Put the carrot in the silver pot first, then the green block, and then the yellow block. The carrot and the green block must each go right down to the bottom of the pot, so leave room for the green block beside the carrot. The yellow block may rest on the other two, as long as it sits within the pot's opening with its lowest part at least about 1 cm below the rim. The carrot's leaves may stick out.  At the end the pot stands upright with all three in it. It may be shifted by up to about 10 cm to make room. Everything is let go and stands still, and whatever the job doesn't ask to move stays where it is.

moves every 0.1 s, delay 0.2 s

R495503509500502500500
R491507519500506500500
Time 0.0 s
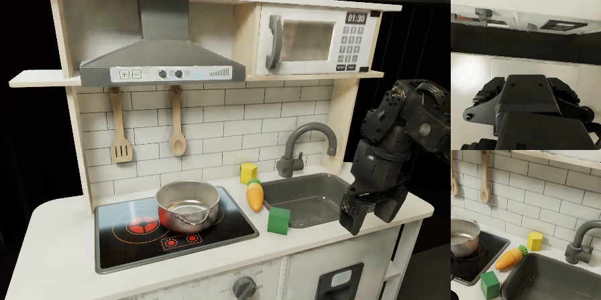C523 R553559331498600510410502456051

R486510528500508499500
R484512532499508499500
R485512530499507498500
R485512530499508498500
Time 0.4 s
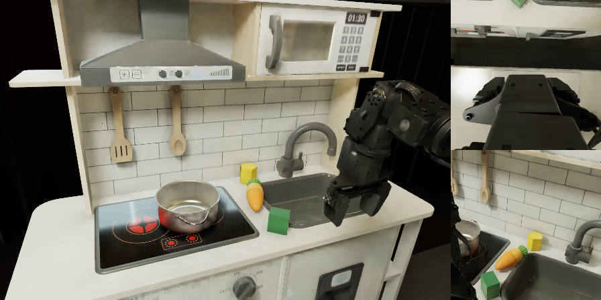C523 R549561339498599512407503463051

R484513532499508499500
R484513532499508499500
R485513532499508498500
R484514533500508498500
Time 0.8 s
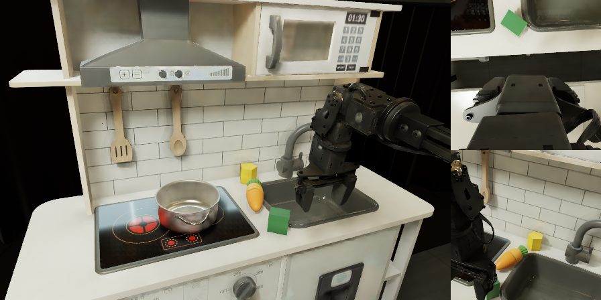C523 R543564351500599513404503472051

R484514531500508499500
R484515531499509499500
R484515533499509498500
R485515532499508498500
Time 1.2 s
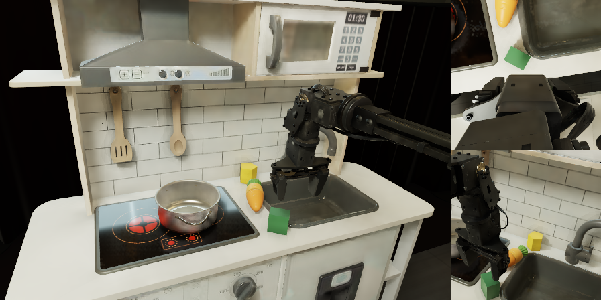C523 R536567365502599515401505484051

R485516531500508499500
R485515531500509499500
R487515529500508499500
R492513519499505499500
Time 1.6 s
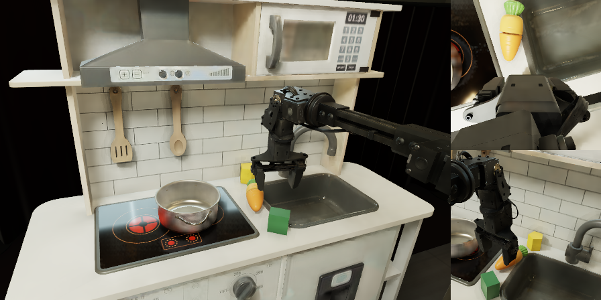C523 R530571377504599516400505493051

R494511516499505499500
R493509516500505499500
R494509515500505499500
R495509511499504499500
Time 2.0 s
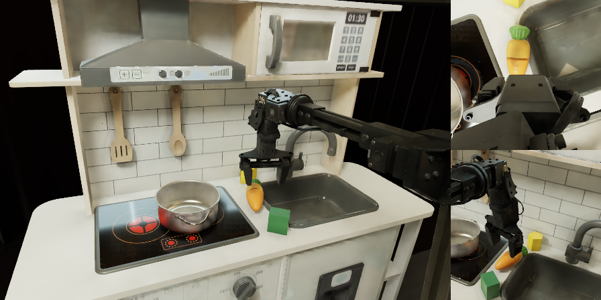C523 R527572383505598517400505498051

R497508509499504499500
R498507508499504499500
R498507508499503499500
R498506507499503500500
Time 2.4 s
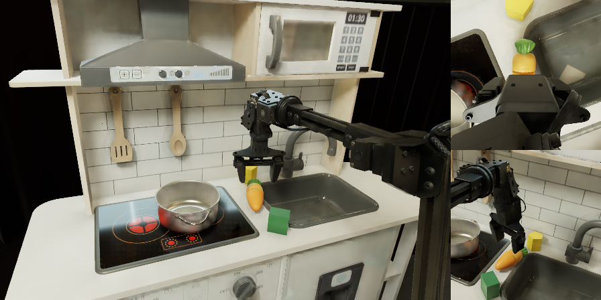C523 R525574387505598518400505501051

R498507506499504499500
R499507505499504499500
R500506503498502499500
R501505501
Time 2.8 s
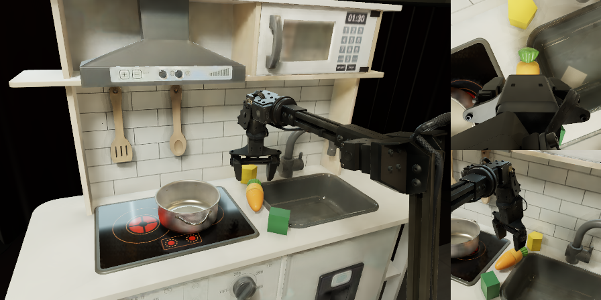C523 R523575390506598518400505503051

R502504500
R502504499
R502504499
R502504500
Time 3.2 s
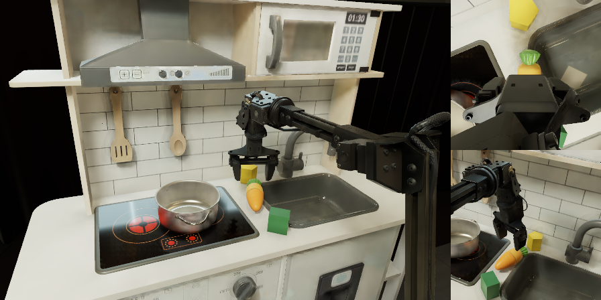C523 R523575390506598518400505503051

R502504500
R502503499
hold
hold
R504503501
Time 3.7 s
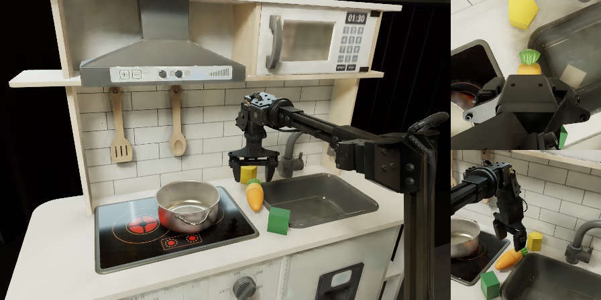C523 R523576390506598517400506503051

R506506501500501500500
R507512502
R506515504
R506516504
R504515503
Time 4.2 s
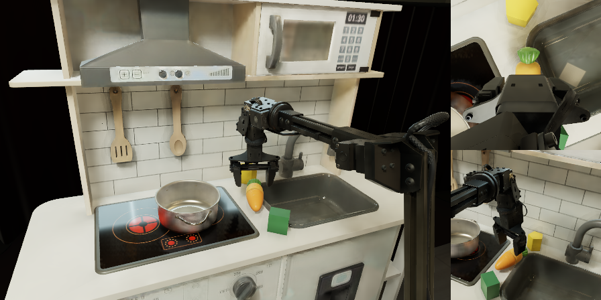C523 R524579390507598516400506503051

R503513503
R502511503
R502507503
R502506502
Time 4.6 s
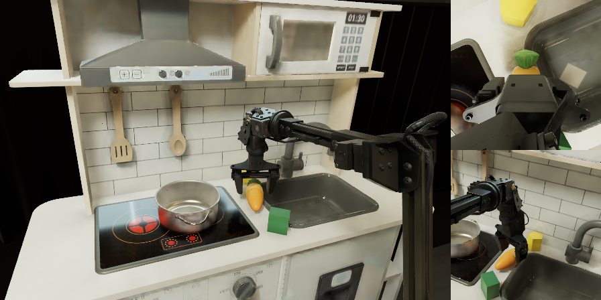C523 R525584391507598516400506503051

R502508502
R503509503
R502509503
R502506502
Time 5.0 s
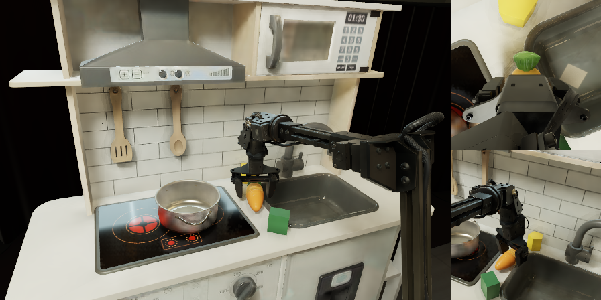C523 R525586391507598516400506503051

R502503501
R502501501
R502502501
R502501502
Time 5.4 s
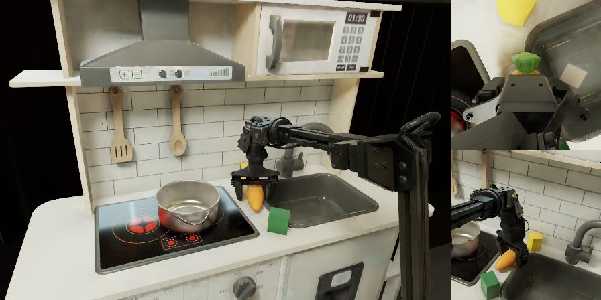C523 R525587391507599516400506503051

R502501502
hold
hold
hold
hold
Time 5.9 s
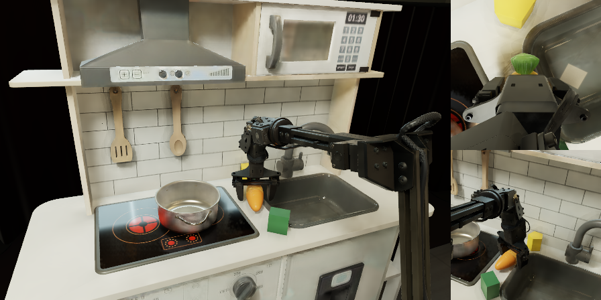C523 R525588392507598516400506504051

R499500500500500500460
R499500500500500500460
R500500500500500500462
R500500500500501500465
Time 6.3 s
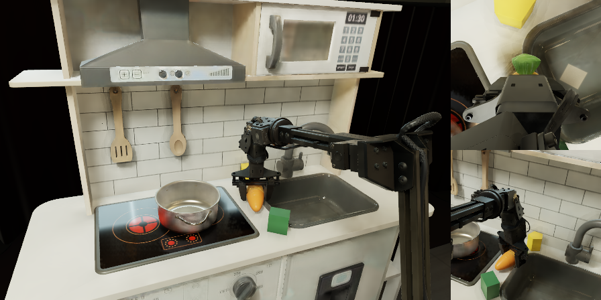C523 R525588392507598516400506504036

R500500500500501500465
R500500500500500500465
R499493500502504502490
R498485499503507503490
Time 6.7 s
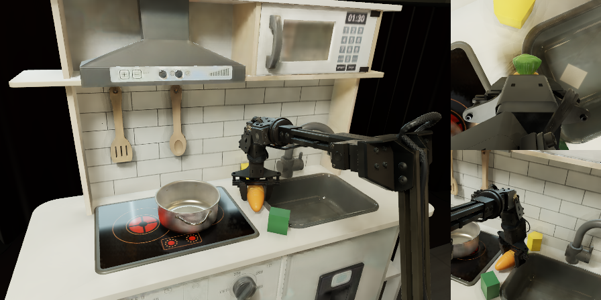C523 R525588392507598517400506505036

R494477498504512505490
R491472497504515506490
R486469494505515507490
R482472492504516507490
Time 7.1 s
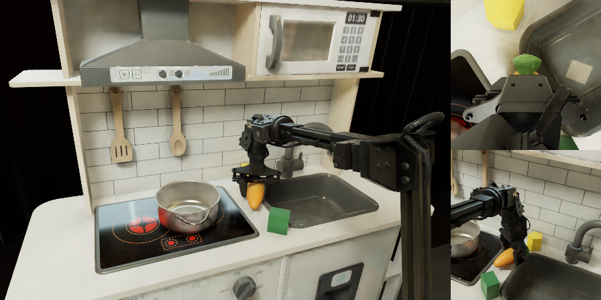C523 R525583392506598519402502522036

R476477489503515507490
R472480487502515508490
R470484485501515508490
R468486484501515507490
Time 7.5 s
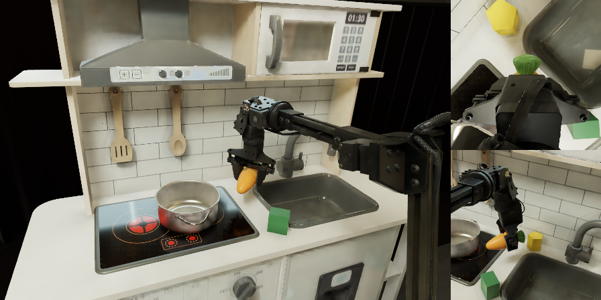C523 R518575389502597523413490549036

R465490483500514507490
R462492482500514507490
R464495482499513505490
R468497483499510504490
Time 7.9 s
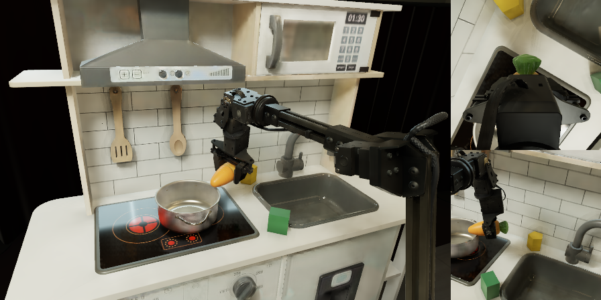C523 R508571384498597525428481567036

R473500485498507503490
R483500490499503502490
R486499492499503502490
R487498492499505502490
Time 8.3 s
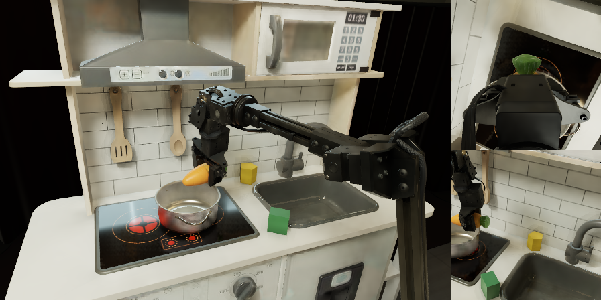C523 R498571380496597524438479575036

R486498492499504502490
R488498492499502501490
R490498493499502501490
R490499493499503501490
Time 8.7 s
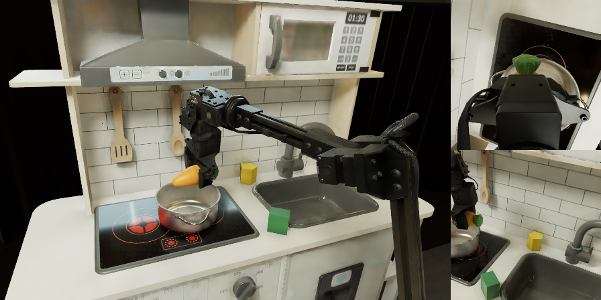C523 R494570378495597524444478580036

R490498494499503501490
R490498494499502501490
R493499494
R495499495
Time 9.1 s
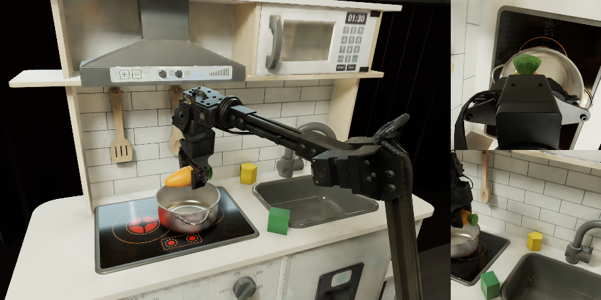C523 R492570377495597523448477583036

R497498496
R498498497
R498498497
R498498497
R498498498
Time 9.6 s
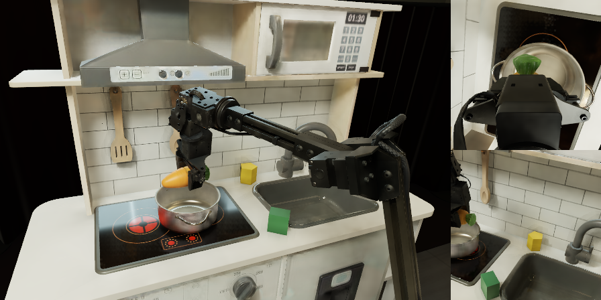C523 R491571377495597523448478583036

R499499498
hold
hold
hold
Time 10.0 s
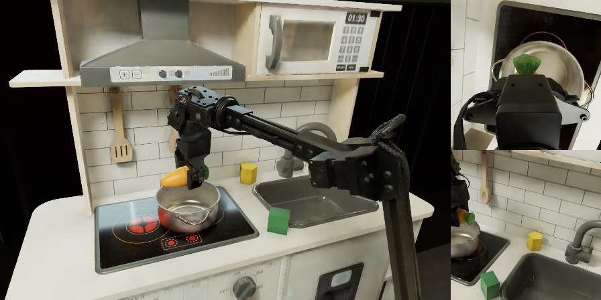C523 R491570376495597523448478582036

hold
R500510501
R501519502
R501524503
R501522504
R501519503
R501516503
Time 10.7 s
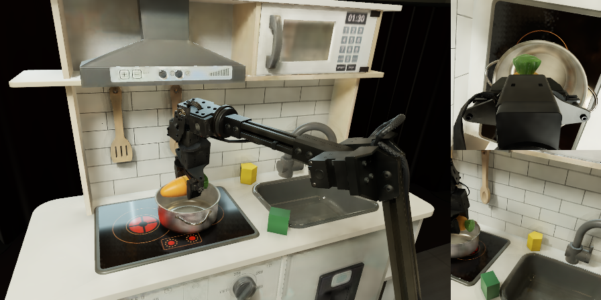C523 R490578376495597523447478582036

R502513503
R501512503
R501510503
R501511502
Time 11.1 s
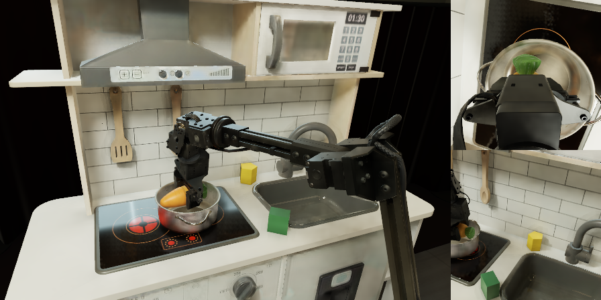C523 R490581377495597523447478582036

R502510502
R502510503
R502507503
R502505503
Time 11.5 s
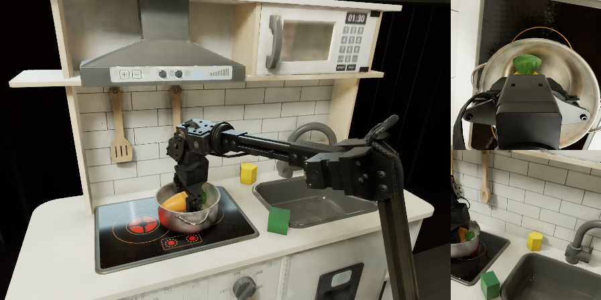C523 R490585377494597522446478582036

R502503503
R502502503
R502502503
R502502503
R502502503
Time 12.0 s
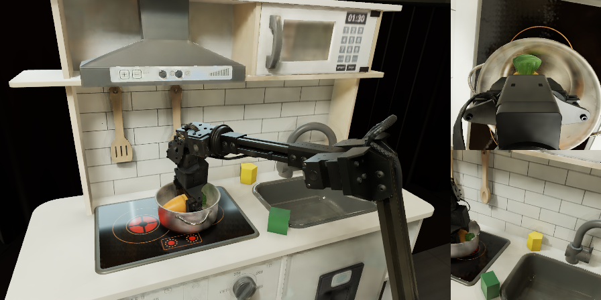C523 R490585377495597522447478582036

R501502501
hold
hold
hold
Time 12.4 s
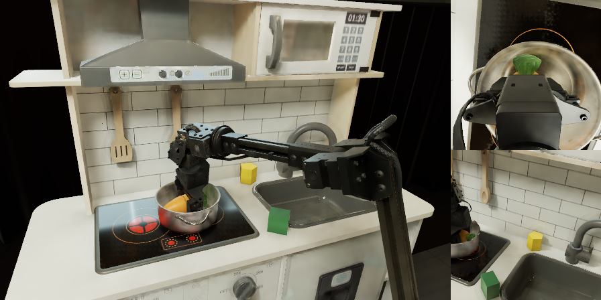C523 R490586377495597522447478582036

R500500500500500500516
R500500500500500500516
R500500500500500500515
hold
hold
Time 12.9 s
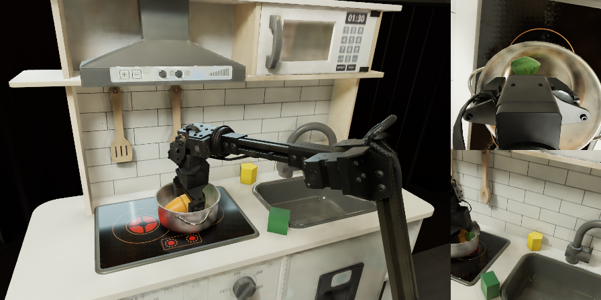C523 R490586377495597522447478582050

hold
R501489500500498499500
R503478499501497498500
R511466496502493496500
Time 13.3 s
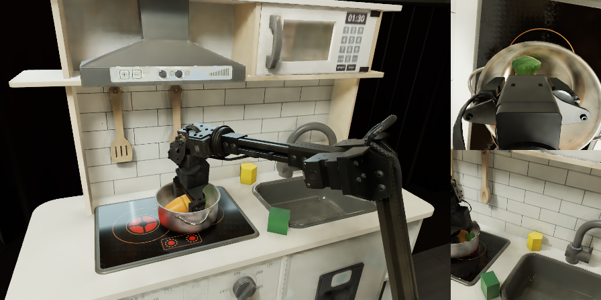C523 R490586377495597522447478582050

R518460494502487494500
R526463493503486494500
R532472492503486493500
R525483493502491495500
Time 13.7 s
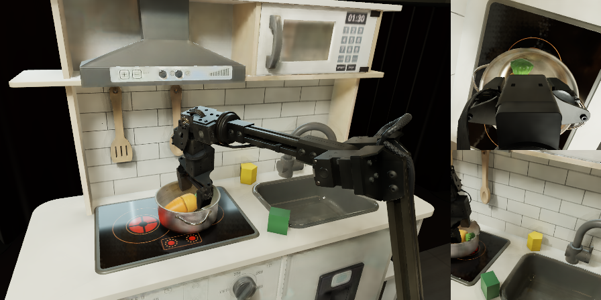C523 R496575375499597523435482573050

R527489493502492495500
R533492491502488492500
R526492493501491494500
R527493493501491495500
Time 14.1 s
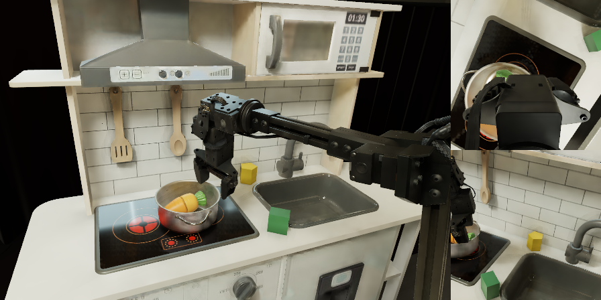C523 R507572372506597524423489562050

R533497491501487493500
R528496493502491495500
R525496494502492496500
R524499494501490495500
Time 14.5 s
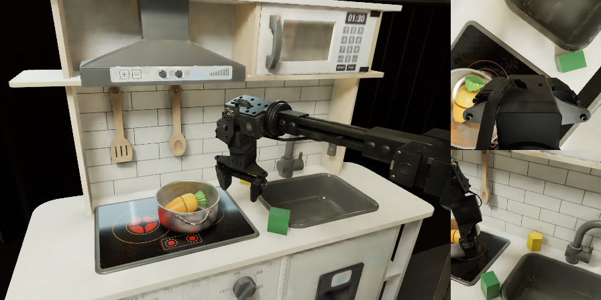C523 R518571369510596526415495552050

R525500494501492494500
R517498496502495497500
R513500497501495498500
R512502497501495497500
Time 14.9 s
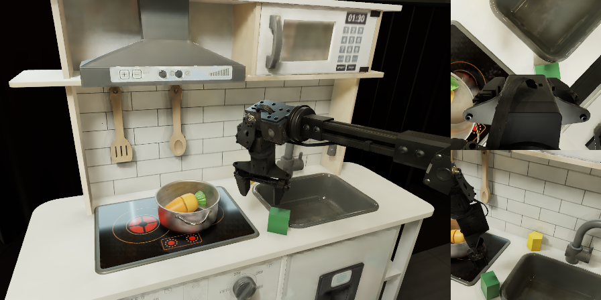C523 R526572367514595527410501543050

R511503497501496497500
R509502498501496498500
R508502499501496498500
R508501499501496498500
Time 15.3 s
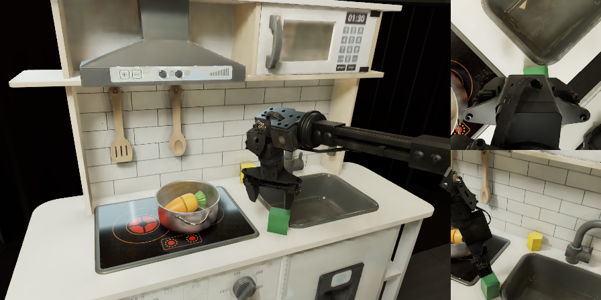C523 R530574366515595528408504538050

R507501498500496498500
R507501498500497498500
R505500500
R503499500
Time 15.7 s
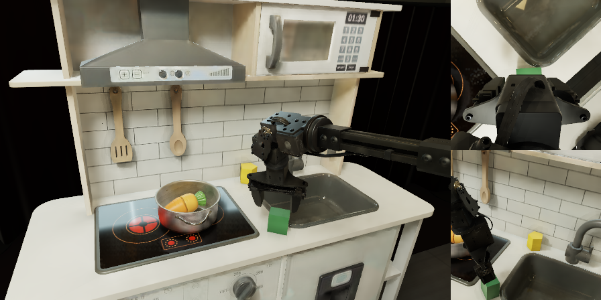C523 R532576365517595528406506535050

R501498500
R501498500
R501498500
R501498500
R501498500
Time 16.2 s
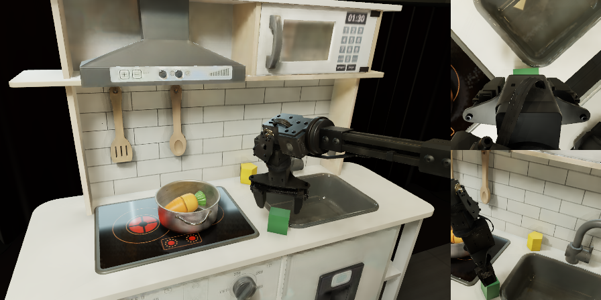C523 R533576365517594528406506534050

hold
hold
hold
R501507503
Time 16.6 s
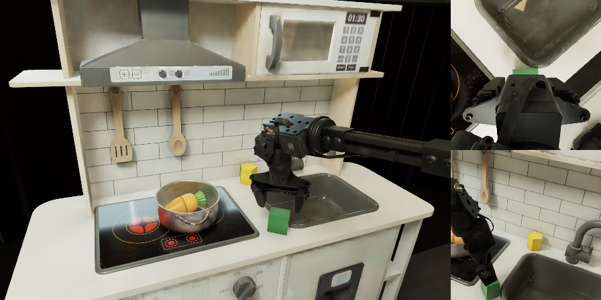C523 R533575365517594529406506534050

R502513504
R503514504
R502512503
R502510503
R502510502
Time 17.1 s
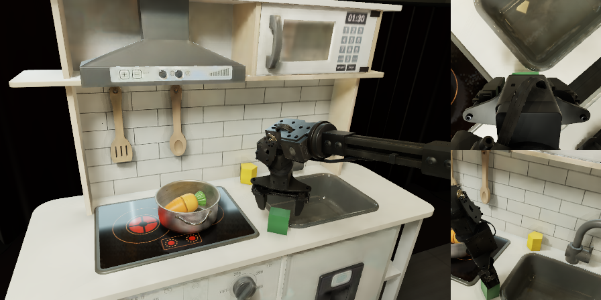C523 R533578366515594531406505533050

R502509503
R501510503
R501510502
R501507501
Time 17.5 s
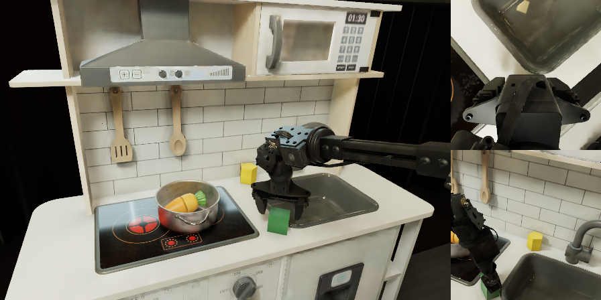C523 R534581368515594531406505533050

R501504501
R501503501
R500502500
hold
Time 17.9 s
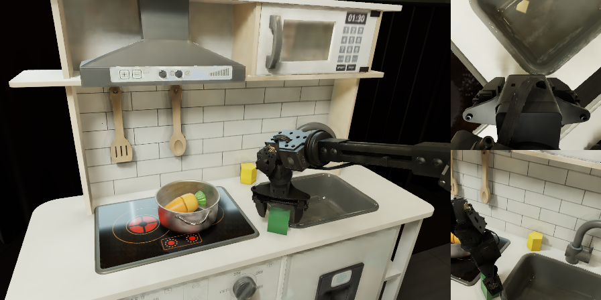C523 R534583368516594530406505533050

R500502500
hold
hold
hold
hold
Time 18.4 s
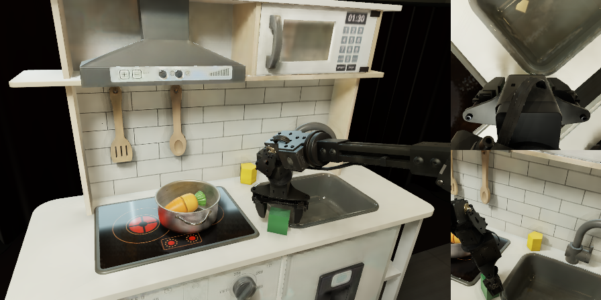C523 R534583368516594530406506533050

R500501500500500500460
R500500500500500500460
R500500500500499500462
R500500500500500500464
R500500500500500500464
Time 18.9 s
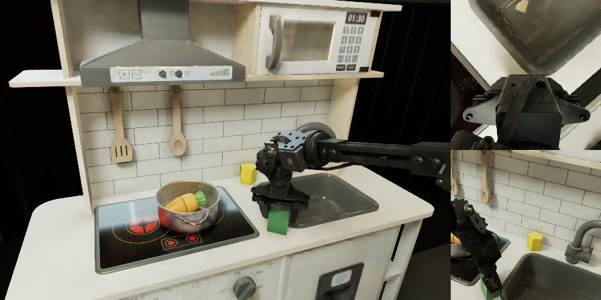C523 R534583368516594530406506533036

R500500500500500500464
R495492500499496500490
R491484500498492500490
R483475500496486501490
R477469500495483502490
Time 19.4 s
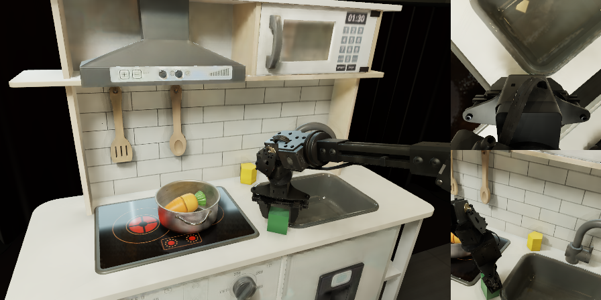C523 R533580368515594529404507526036

R473470500495482502490
R470474499495481501490
R467480498495480501490
R465484498495480502490
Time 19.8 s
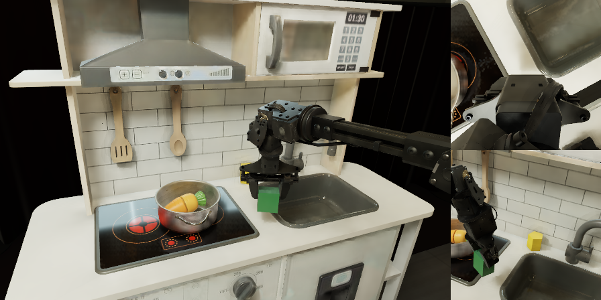C523 R524569369507596526400507501036

R463489498495480502490
R462493498496480502490
R462498498497481501490
R465501497497483501490
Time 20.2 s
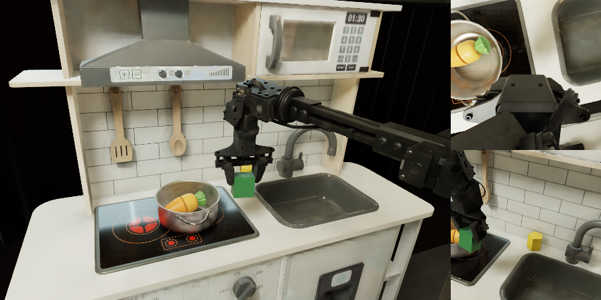C523 R512565370499597522403504478036

R470503496497486501490
R476502496497489501490
R481502497498491501490
R485501497499493501490
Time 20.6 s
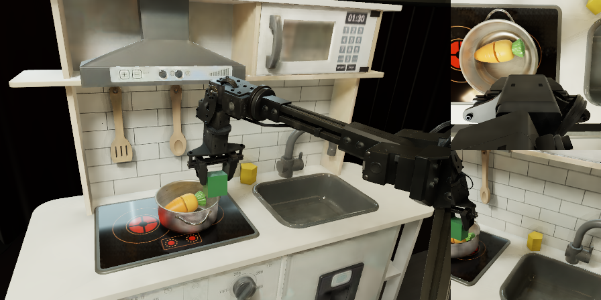C523 R501566370494598519408502460036

R487500497499494501490
R487499497499495501490
R489500497499495501490
R490500497499495501490
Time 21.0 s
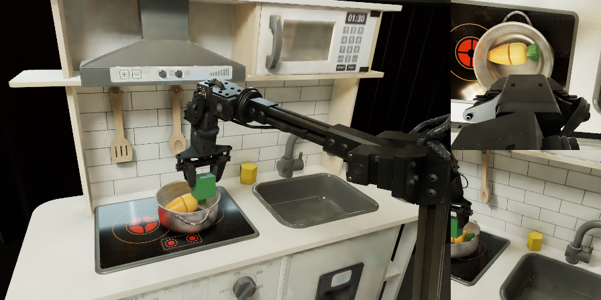C523 R497567370492598518411502454036

R490500497499495501490
R491499497499496501490
R493498497499497501490
R495497497
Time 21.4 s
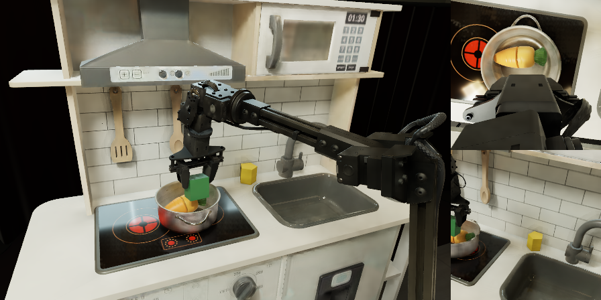C523 R494567370491598517413501450036

R497497497
R498497496
R498497496
R498498498
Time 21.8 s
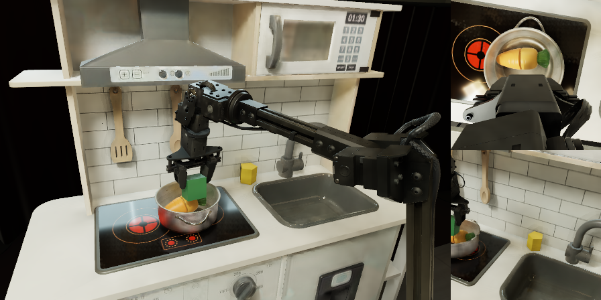C523 R494567370491598517414500450036

hold
hold
hold
hold
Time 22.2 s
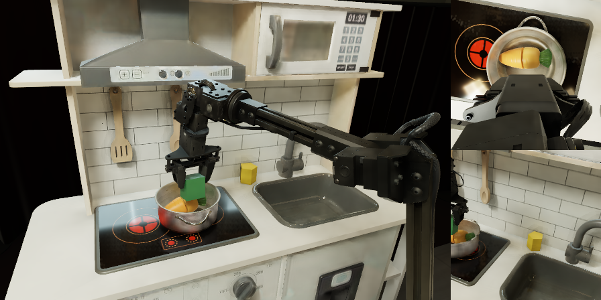C523 R493567369490598516414500449036

R500513500
R500523500
R501526499
R500521500
R500517500
R500514500
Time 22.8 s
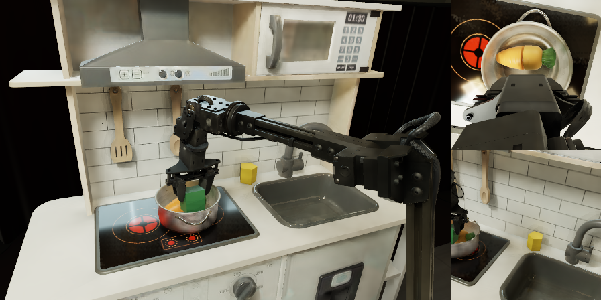C523 R493575369491598516415500448036

R500512500
R500510501
R500510501
R500511501
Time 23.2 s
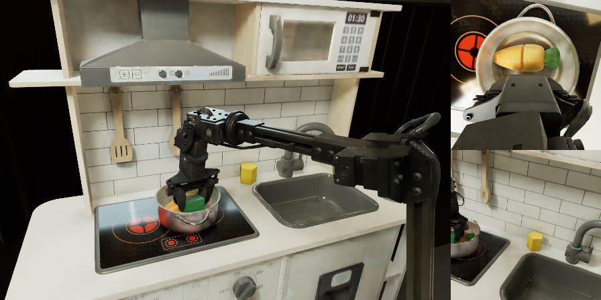C523 R493579369490598516415500448036

R500511500
R500509500
R500506500
R501505500
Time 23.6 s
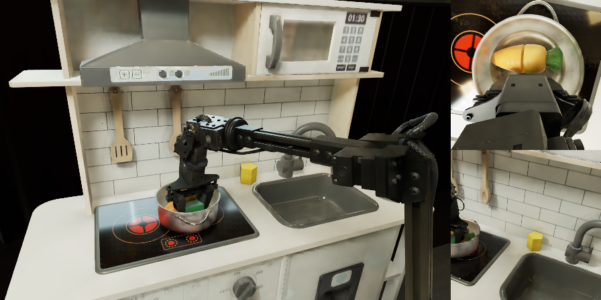C523 R493581369490598516415500447036

R501505501
R501505500
R501504500
R501505500
R501504500
R501503500
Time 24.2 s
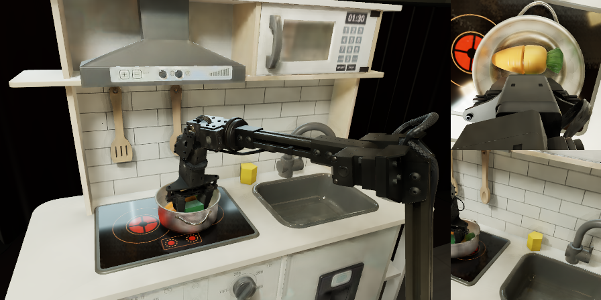C523 R493581369489598517415500447036

R501503500
R501502500
R501503500
R500502500
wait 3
R501501500500500500516
R500500500500500500516
R500501500500500499514
R498493502
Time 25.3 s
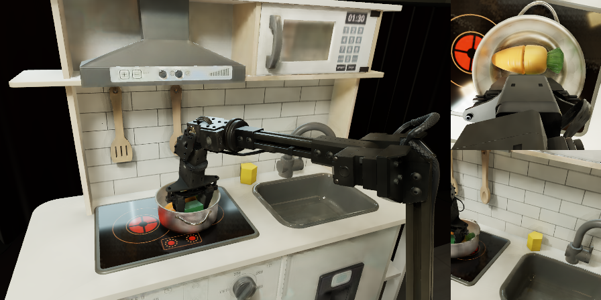C523 R493584369491599515415500447049

R499493501
R499494501
R499496501
R499497501
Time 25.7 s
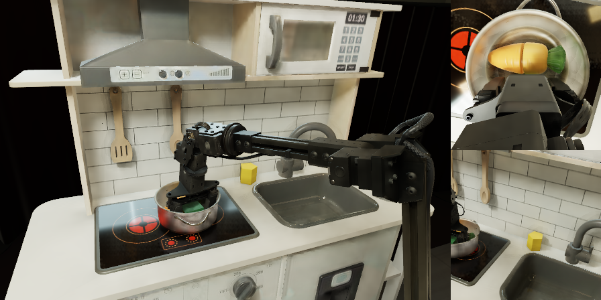C523 R493584369491598515415500447050

hold
hold
hold
hold
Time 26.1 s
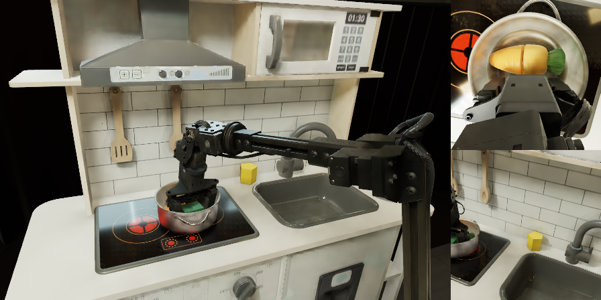C523 R493583369491598515415500447050

R501489500
R501479500501499501500
R506469506504499502500
R511462511506498504500
R518469521508498505500
R524481528510499506500
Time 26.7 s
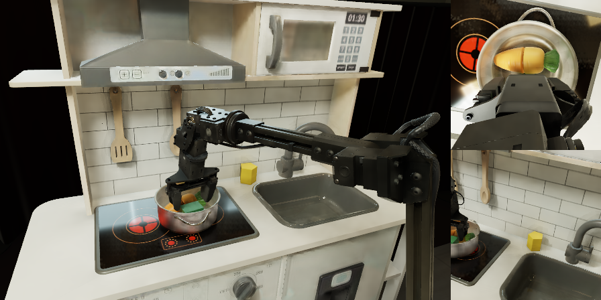C523 R493573370488597519416500446050

R523490526508500504500
R524495527508500504500
R524500529509499505500
R527501530509500505500
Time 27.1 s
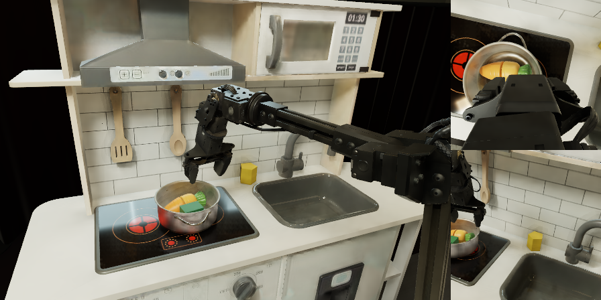C523 R501567381480592532418502443050

R528502530508501505500
R528503531507500504500
R528504530506500504500
R528509530503500502500
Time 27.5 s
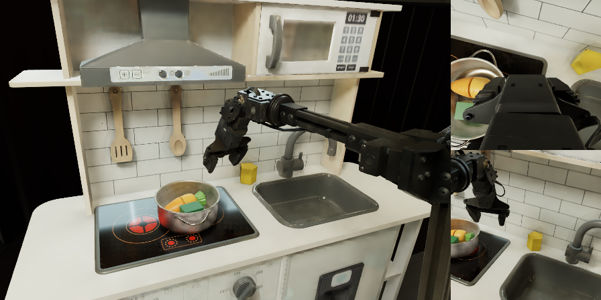C523 R510567392473586543419504441050

R527513529
R524516527498500500500
R517510519
R515510515497500499500
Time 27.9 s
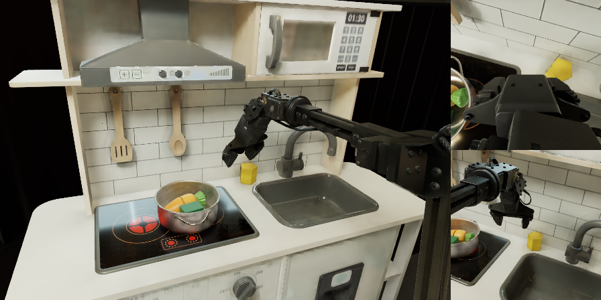C523 R518570402471585544420504440050

R513510513496499499500
R512511512495500499500
R511512510496500499500
R509509508497499499500
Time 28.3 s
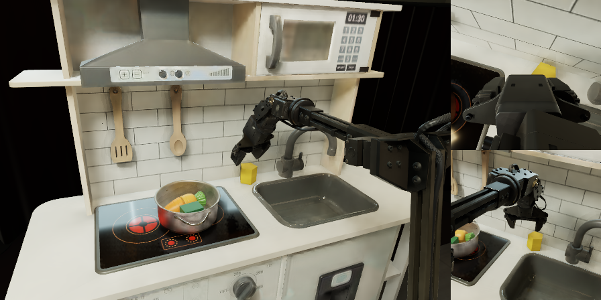C523 R521572406472586542420503440050

R508507506497499499500
R507507506497500499500
R507507506497500499500
R507507505497499499500
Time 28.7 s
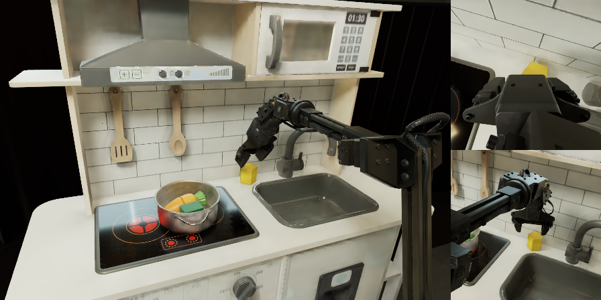C523 R523574409473588539420503439050

R507507504
R505504503
R503503501
R503502500
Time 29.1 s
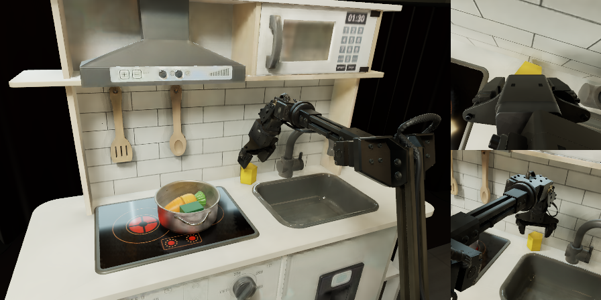C523 R525575411474589538421502439050

R502502500
R502502500
R502502500
hold
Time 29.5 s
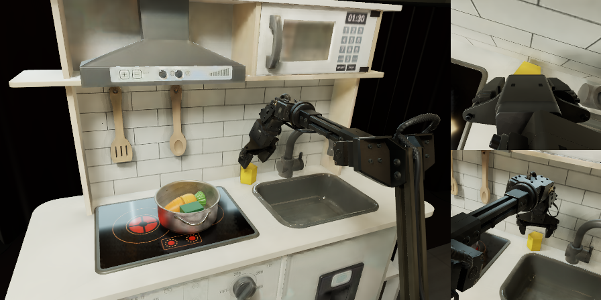C523 R525576411473589537421502439050

hold
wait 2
R496507502
R494513504
R493514505
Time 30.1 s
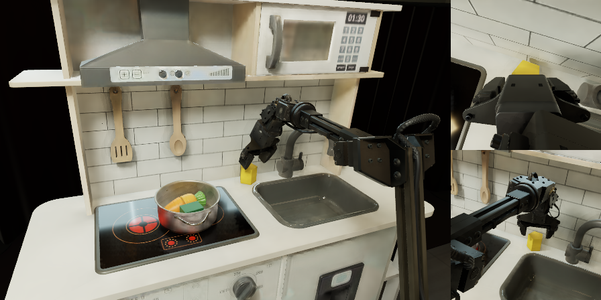C523 R525577411474589536421502439050

R493512504
R494510504
R494508504
R494508503
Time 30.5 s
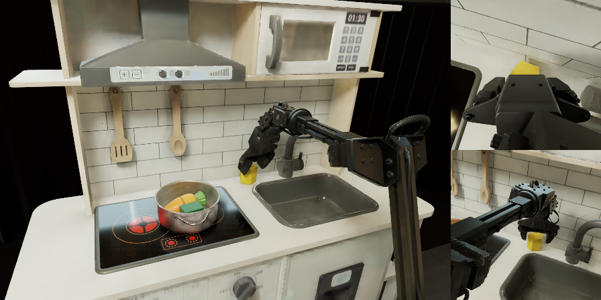C523 R525582413474590536421501439050

R493507503
R493506503
R494505503
R495502502
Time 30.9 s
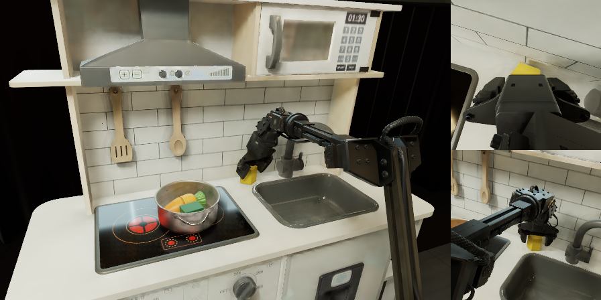C523 R524584413474590535421501439050

R496500501
R497499501
R496498501
R497499501
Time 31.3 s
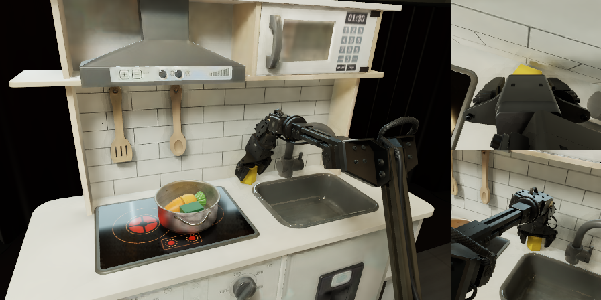C523 R523585414474590535421501439050

R496498501
R497499500
hold
hold
hold
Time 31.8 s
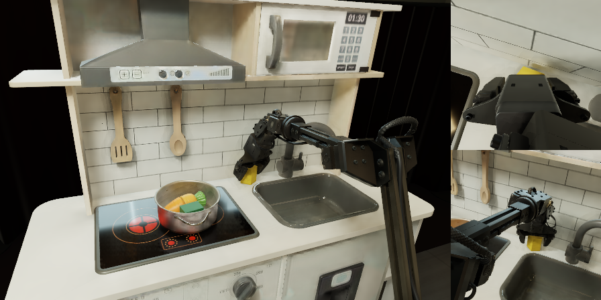C523 R522585414474590536421502438050

hold
R500500500500500500460
R500500500500500500460
R500500500500500500462
R500500500500500500462
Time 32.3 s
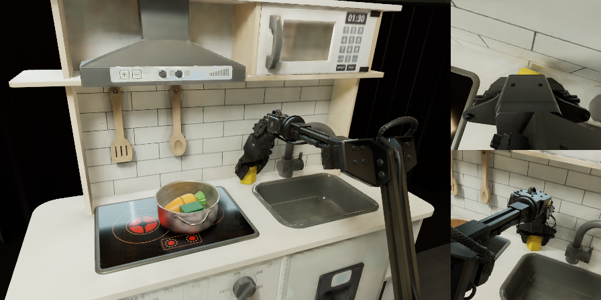C523 R522585414474589536421502438038

R500500500500500500462
R496491495503500502490
R492482489506500503490
R485472478508499504490
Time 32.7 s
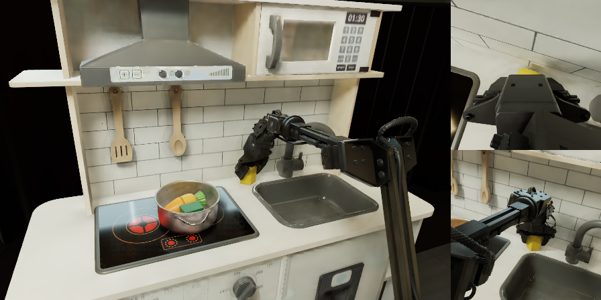C523 R522585414473589537421502439038

R478460470511497505490
R477463468510496503490
R478470469507497502490
R480477471505497501490
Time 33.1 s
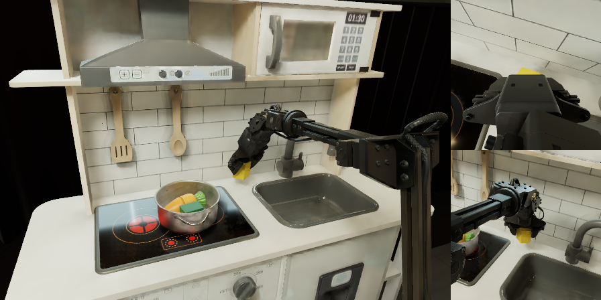C523 R514573403468583546422504438038

R480483470502497500490
R478486468500497499490
R478489468499496499490
R478494466496496498490
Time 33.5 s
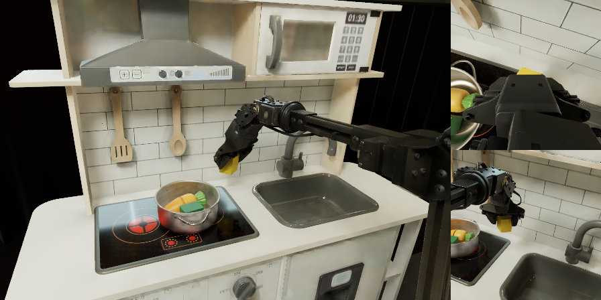C523 R506568393466581548423505437038

R479498466494496496490
R480500468494496496490
R487500478497497497490
R490499482497497498490
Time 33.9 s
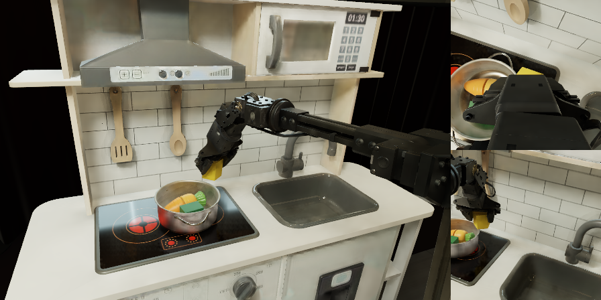C523 R499567383467585541425503434038

R492500483497498498490
R492501484497498498490
R493500486497498497490
R496500488497499497490
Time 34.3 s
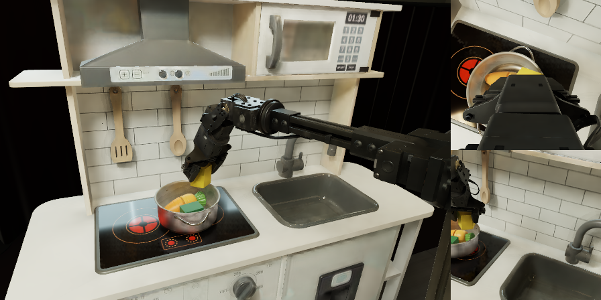C523 R495568376467587537427501432038

R496500491
R497500492
R497500492499499498490
R497500492498499498490
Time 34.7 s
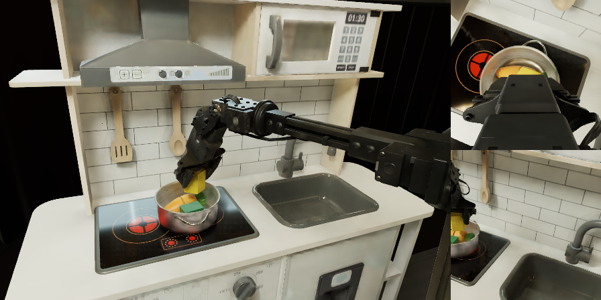C523 R493568373468588535427501432038

R498500493
R500499496
R501499498
hold
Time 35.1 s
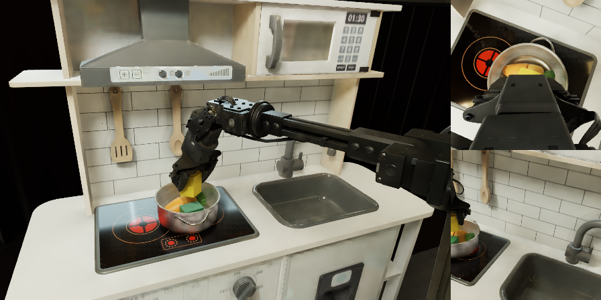C523 R492568371469589533427500431038

hold
hold
hold
hold
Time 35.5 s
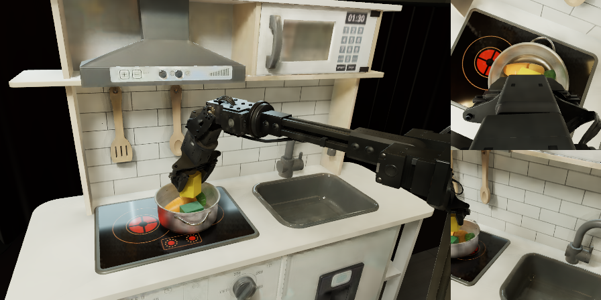C523 R492568371470589533427500431038

hold
R501505502
R502510504
R502510504
R501511504
R500510503
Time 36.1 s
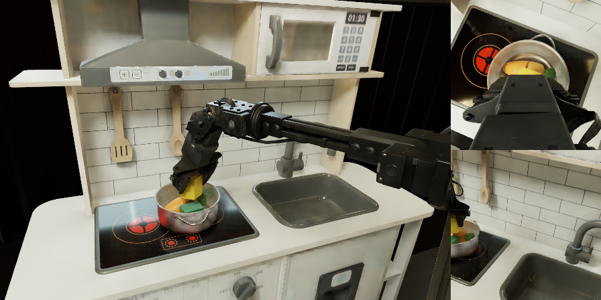C523 R492570371470590532427501431038

R500510502
R500510502
R500510501
R500508501
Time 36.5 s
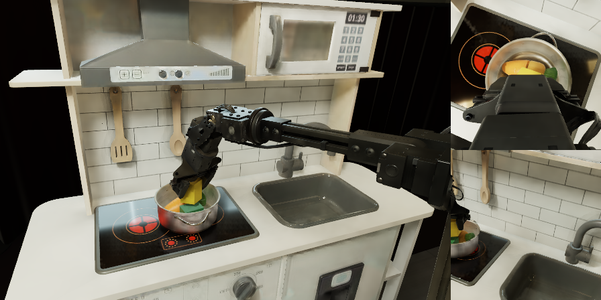C523 R492572371469589533428501431038

R500505502
R500502502
R500502502
R500502502
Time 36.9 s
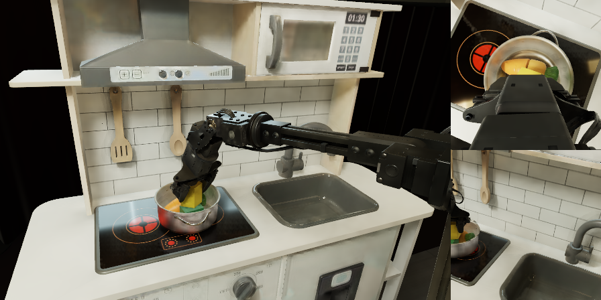C523 R492573371469589533428501431038

R500502502
R500502502
R500502502
R500501501
hold
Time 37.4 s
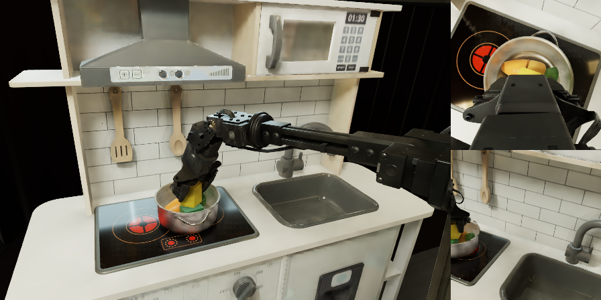C523 R492574371469589533428501431038

hold
hold
R500500500500500500514
R500500500500500500514
R500500500500500500512
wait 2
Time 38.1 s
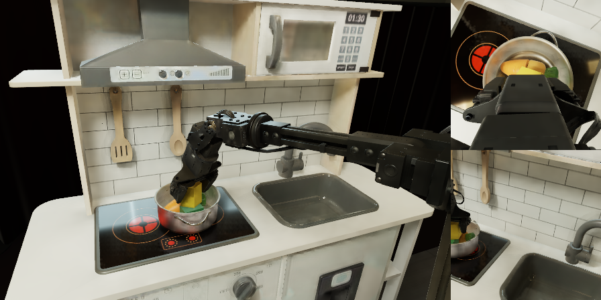C523 R492574371469589533427501431050

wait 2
R505489495
R509477491
R519467480
R527457470
R531454464
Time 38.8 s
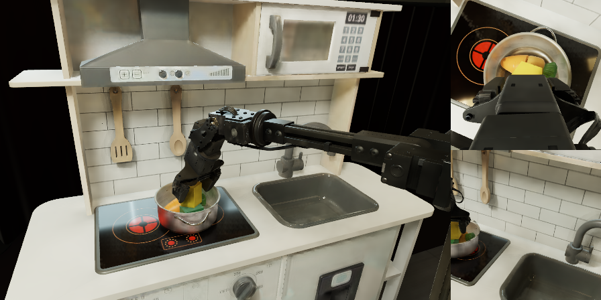C523 R497567367471590532427501432050

R533458462
R520474476
R507488490
R502498496
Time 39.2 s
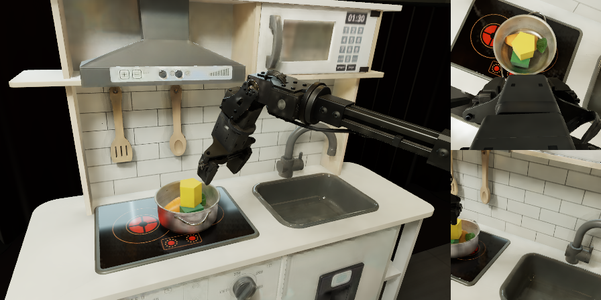C523 R507553357468588535427500432050

R501500497
R501501497
R500500498
R500500498
hold
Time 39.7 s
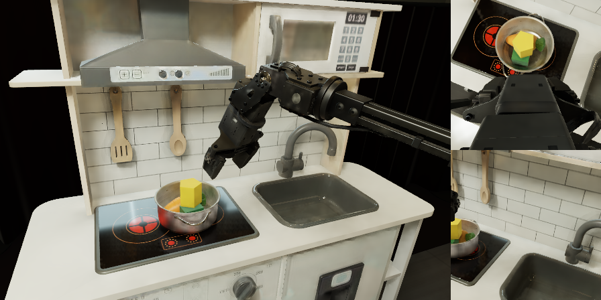C523 R507554356469589534427501432050

hold
hold
hold
hold
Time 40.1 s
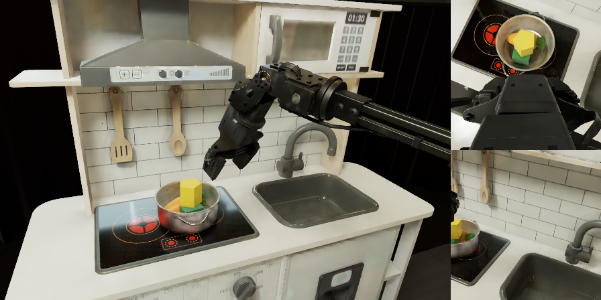C523 R507554356469589534427501432050

hold
hold
hold
hold
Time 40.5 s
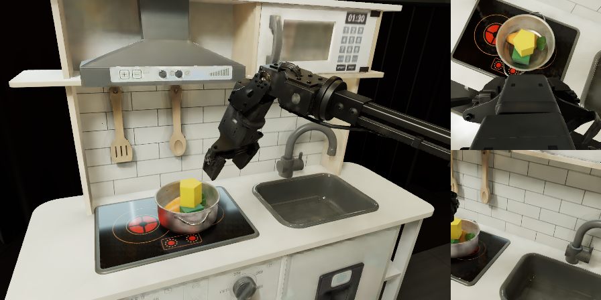C523 R507554356469589534427501432050

hold
hold
hold
hold
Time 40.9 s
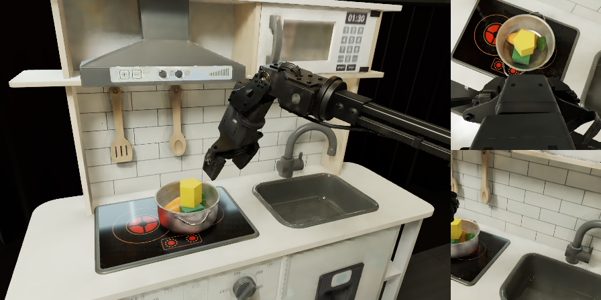C523 R507554356469589534427501432050

done
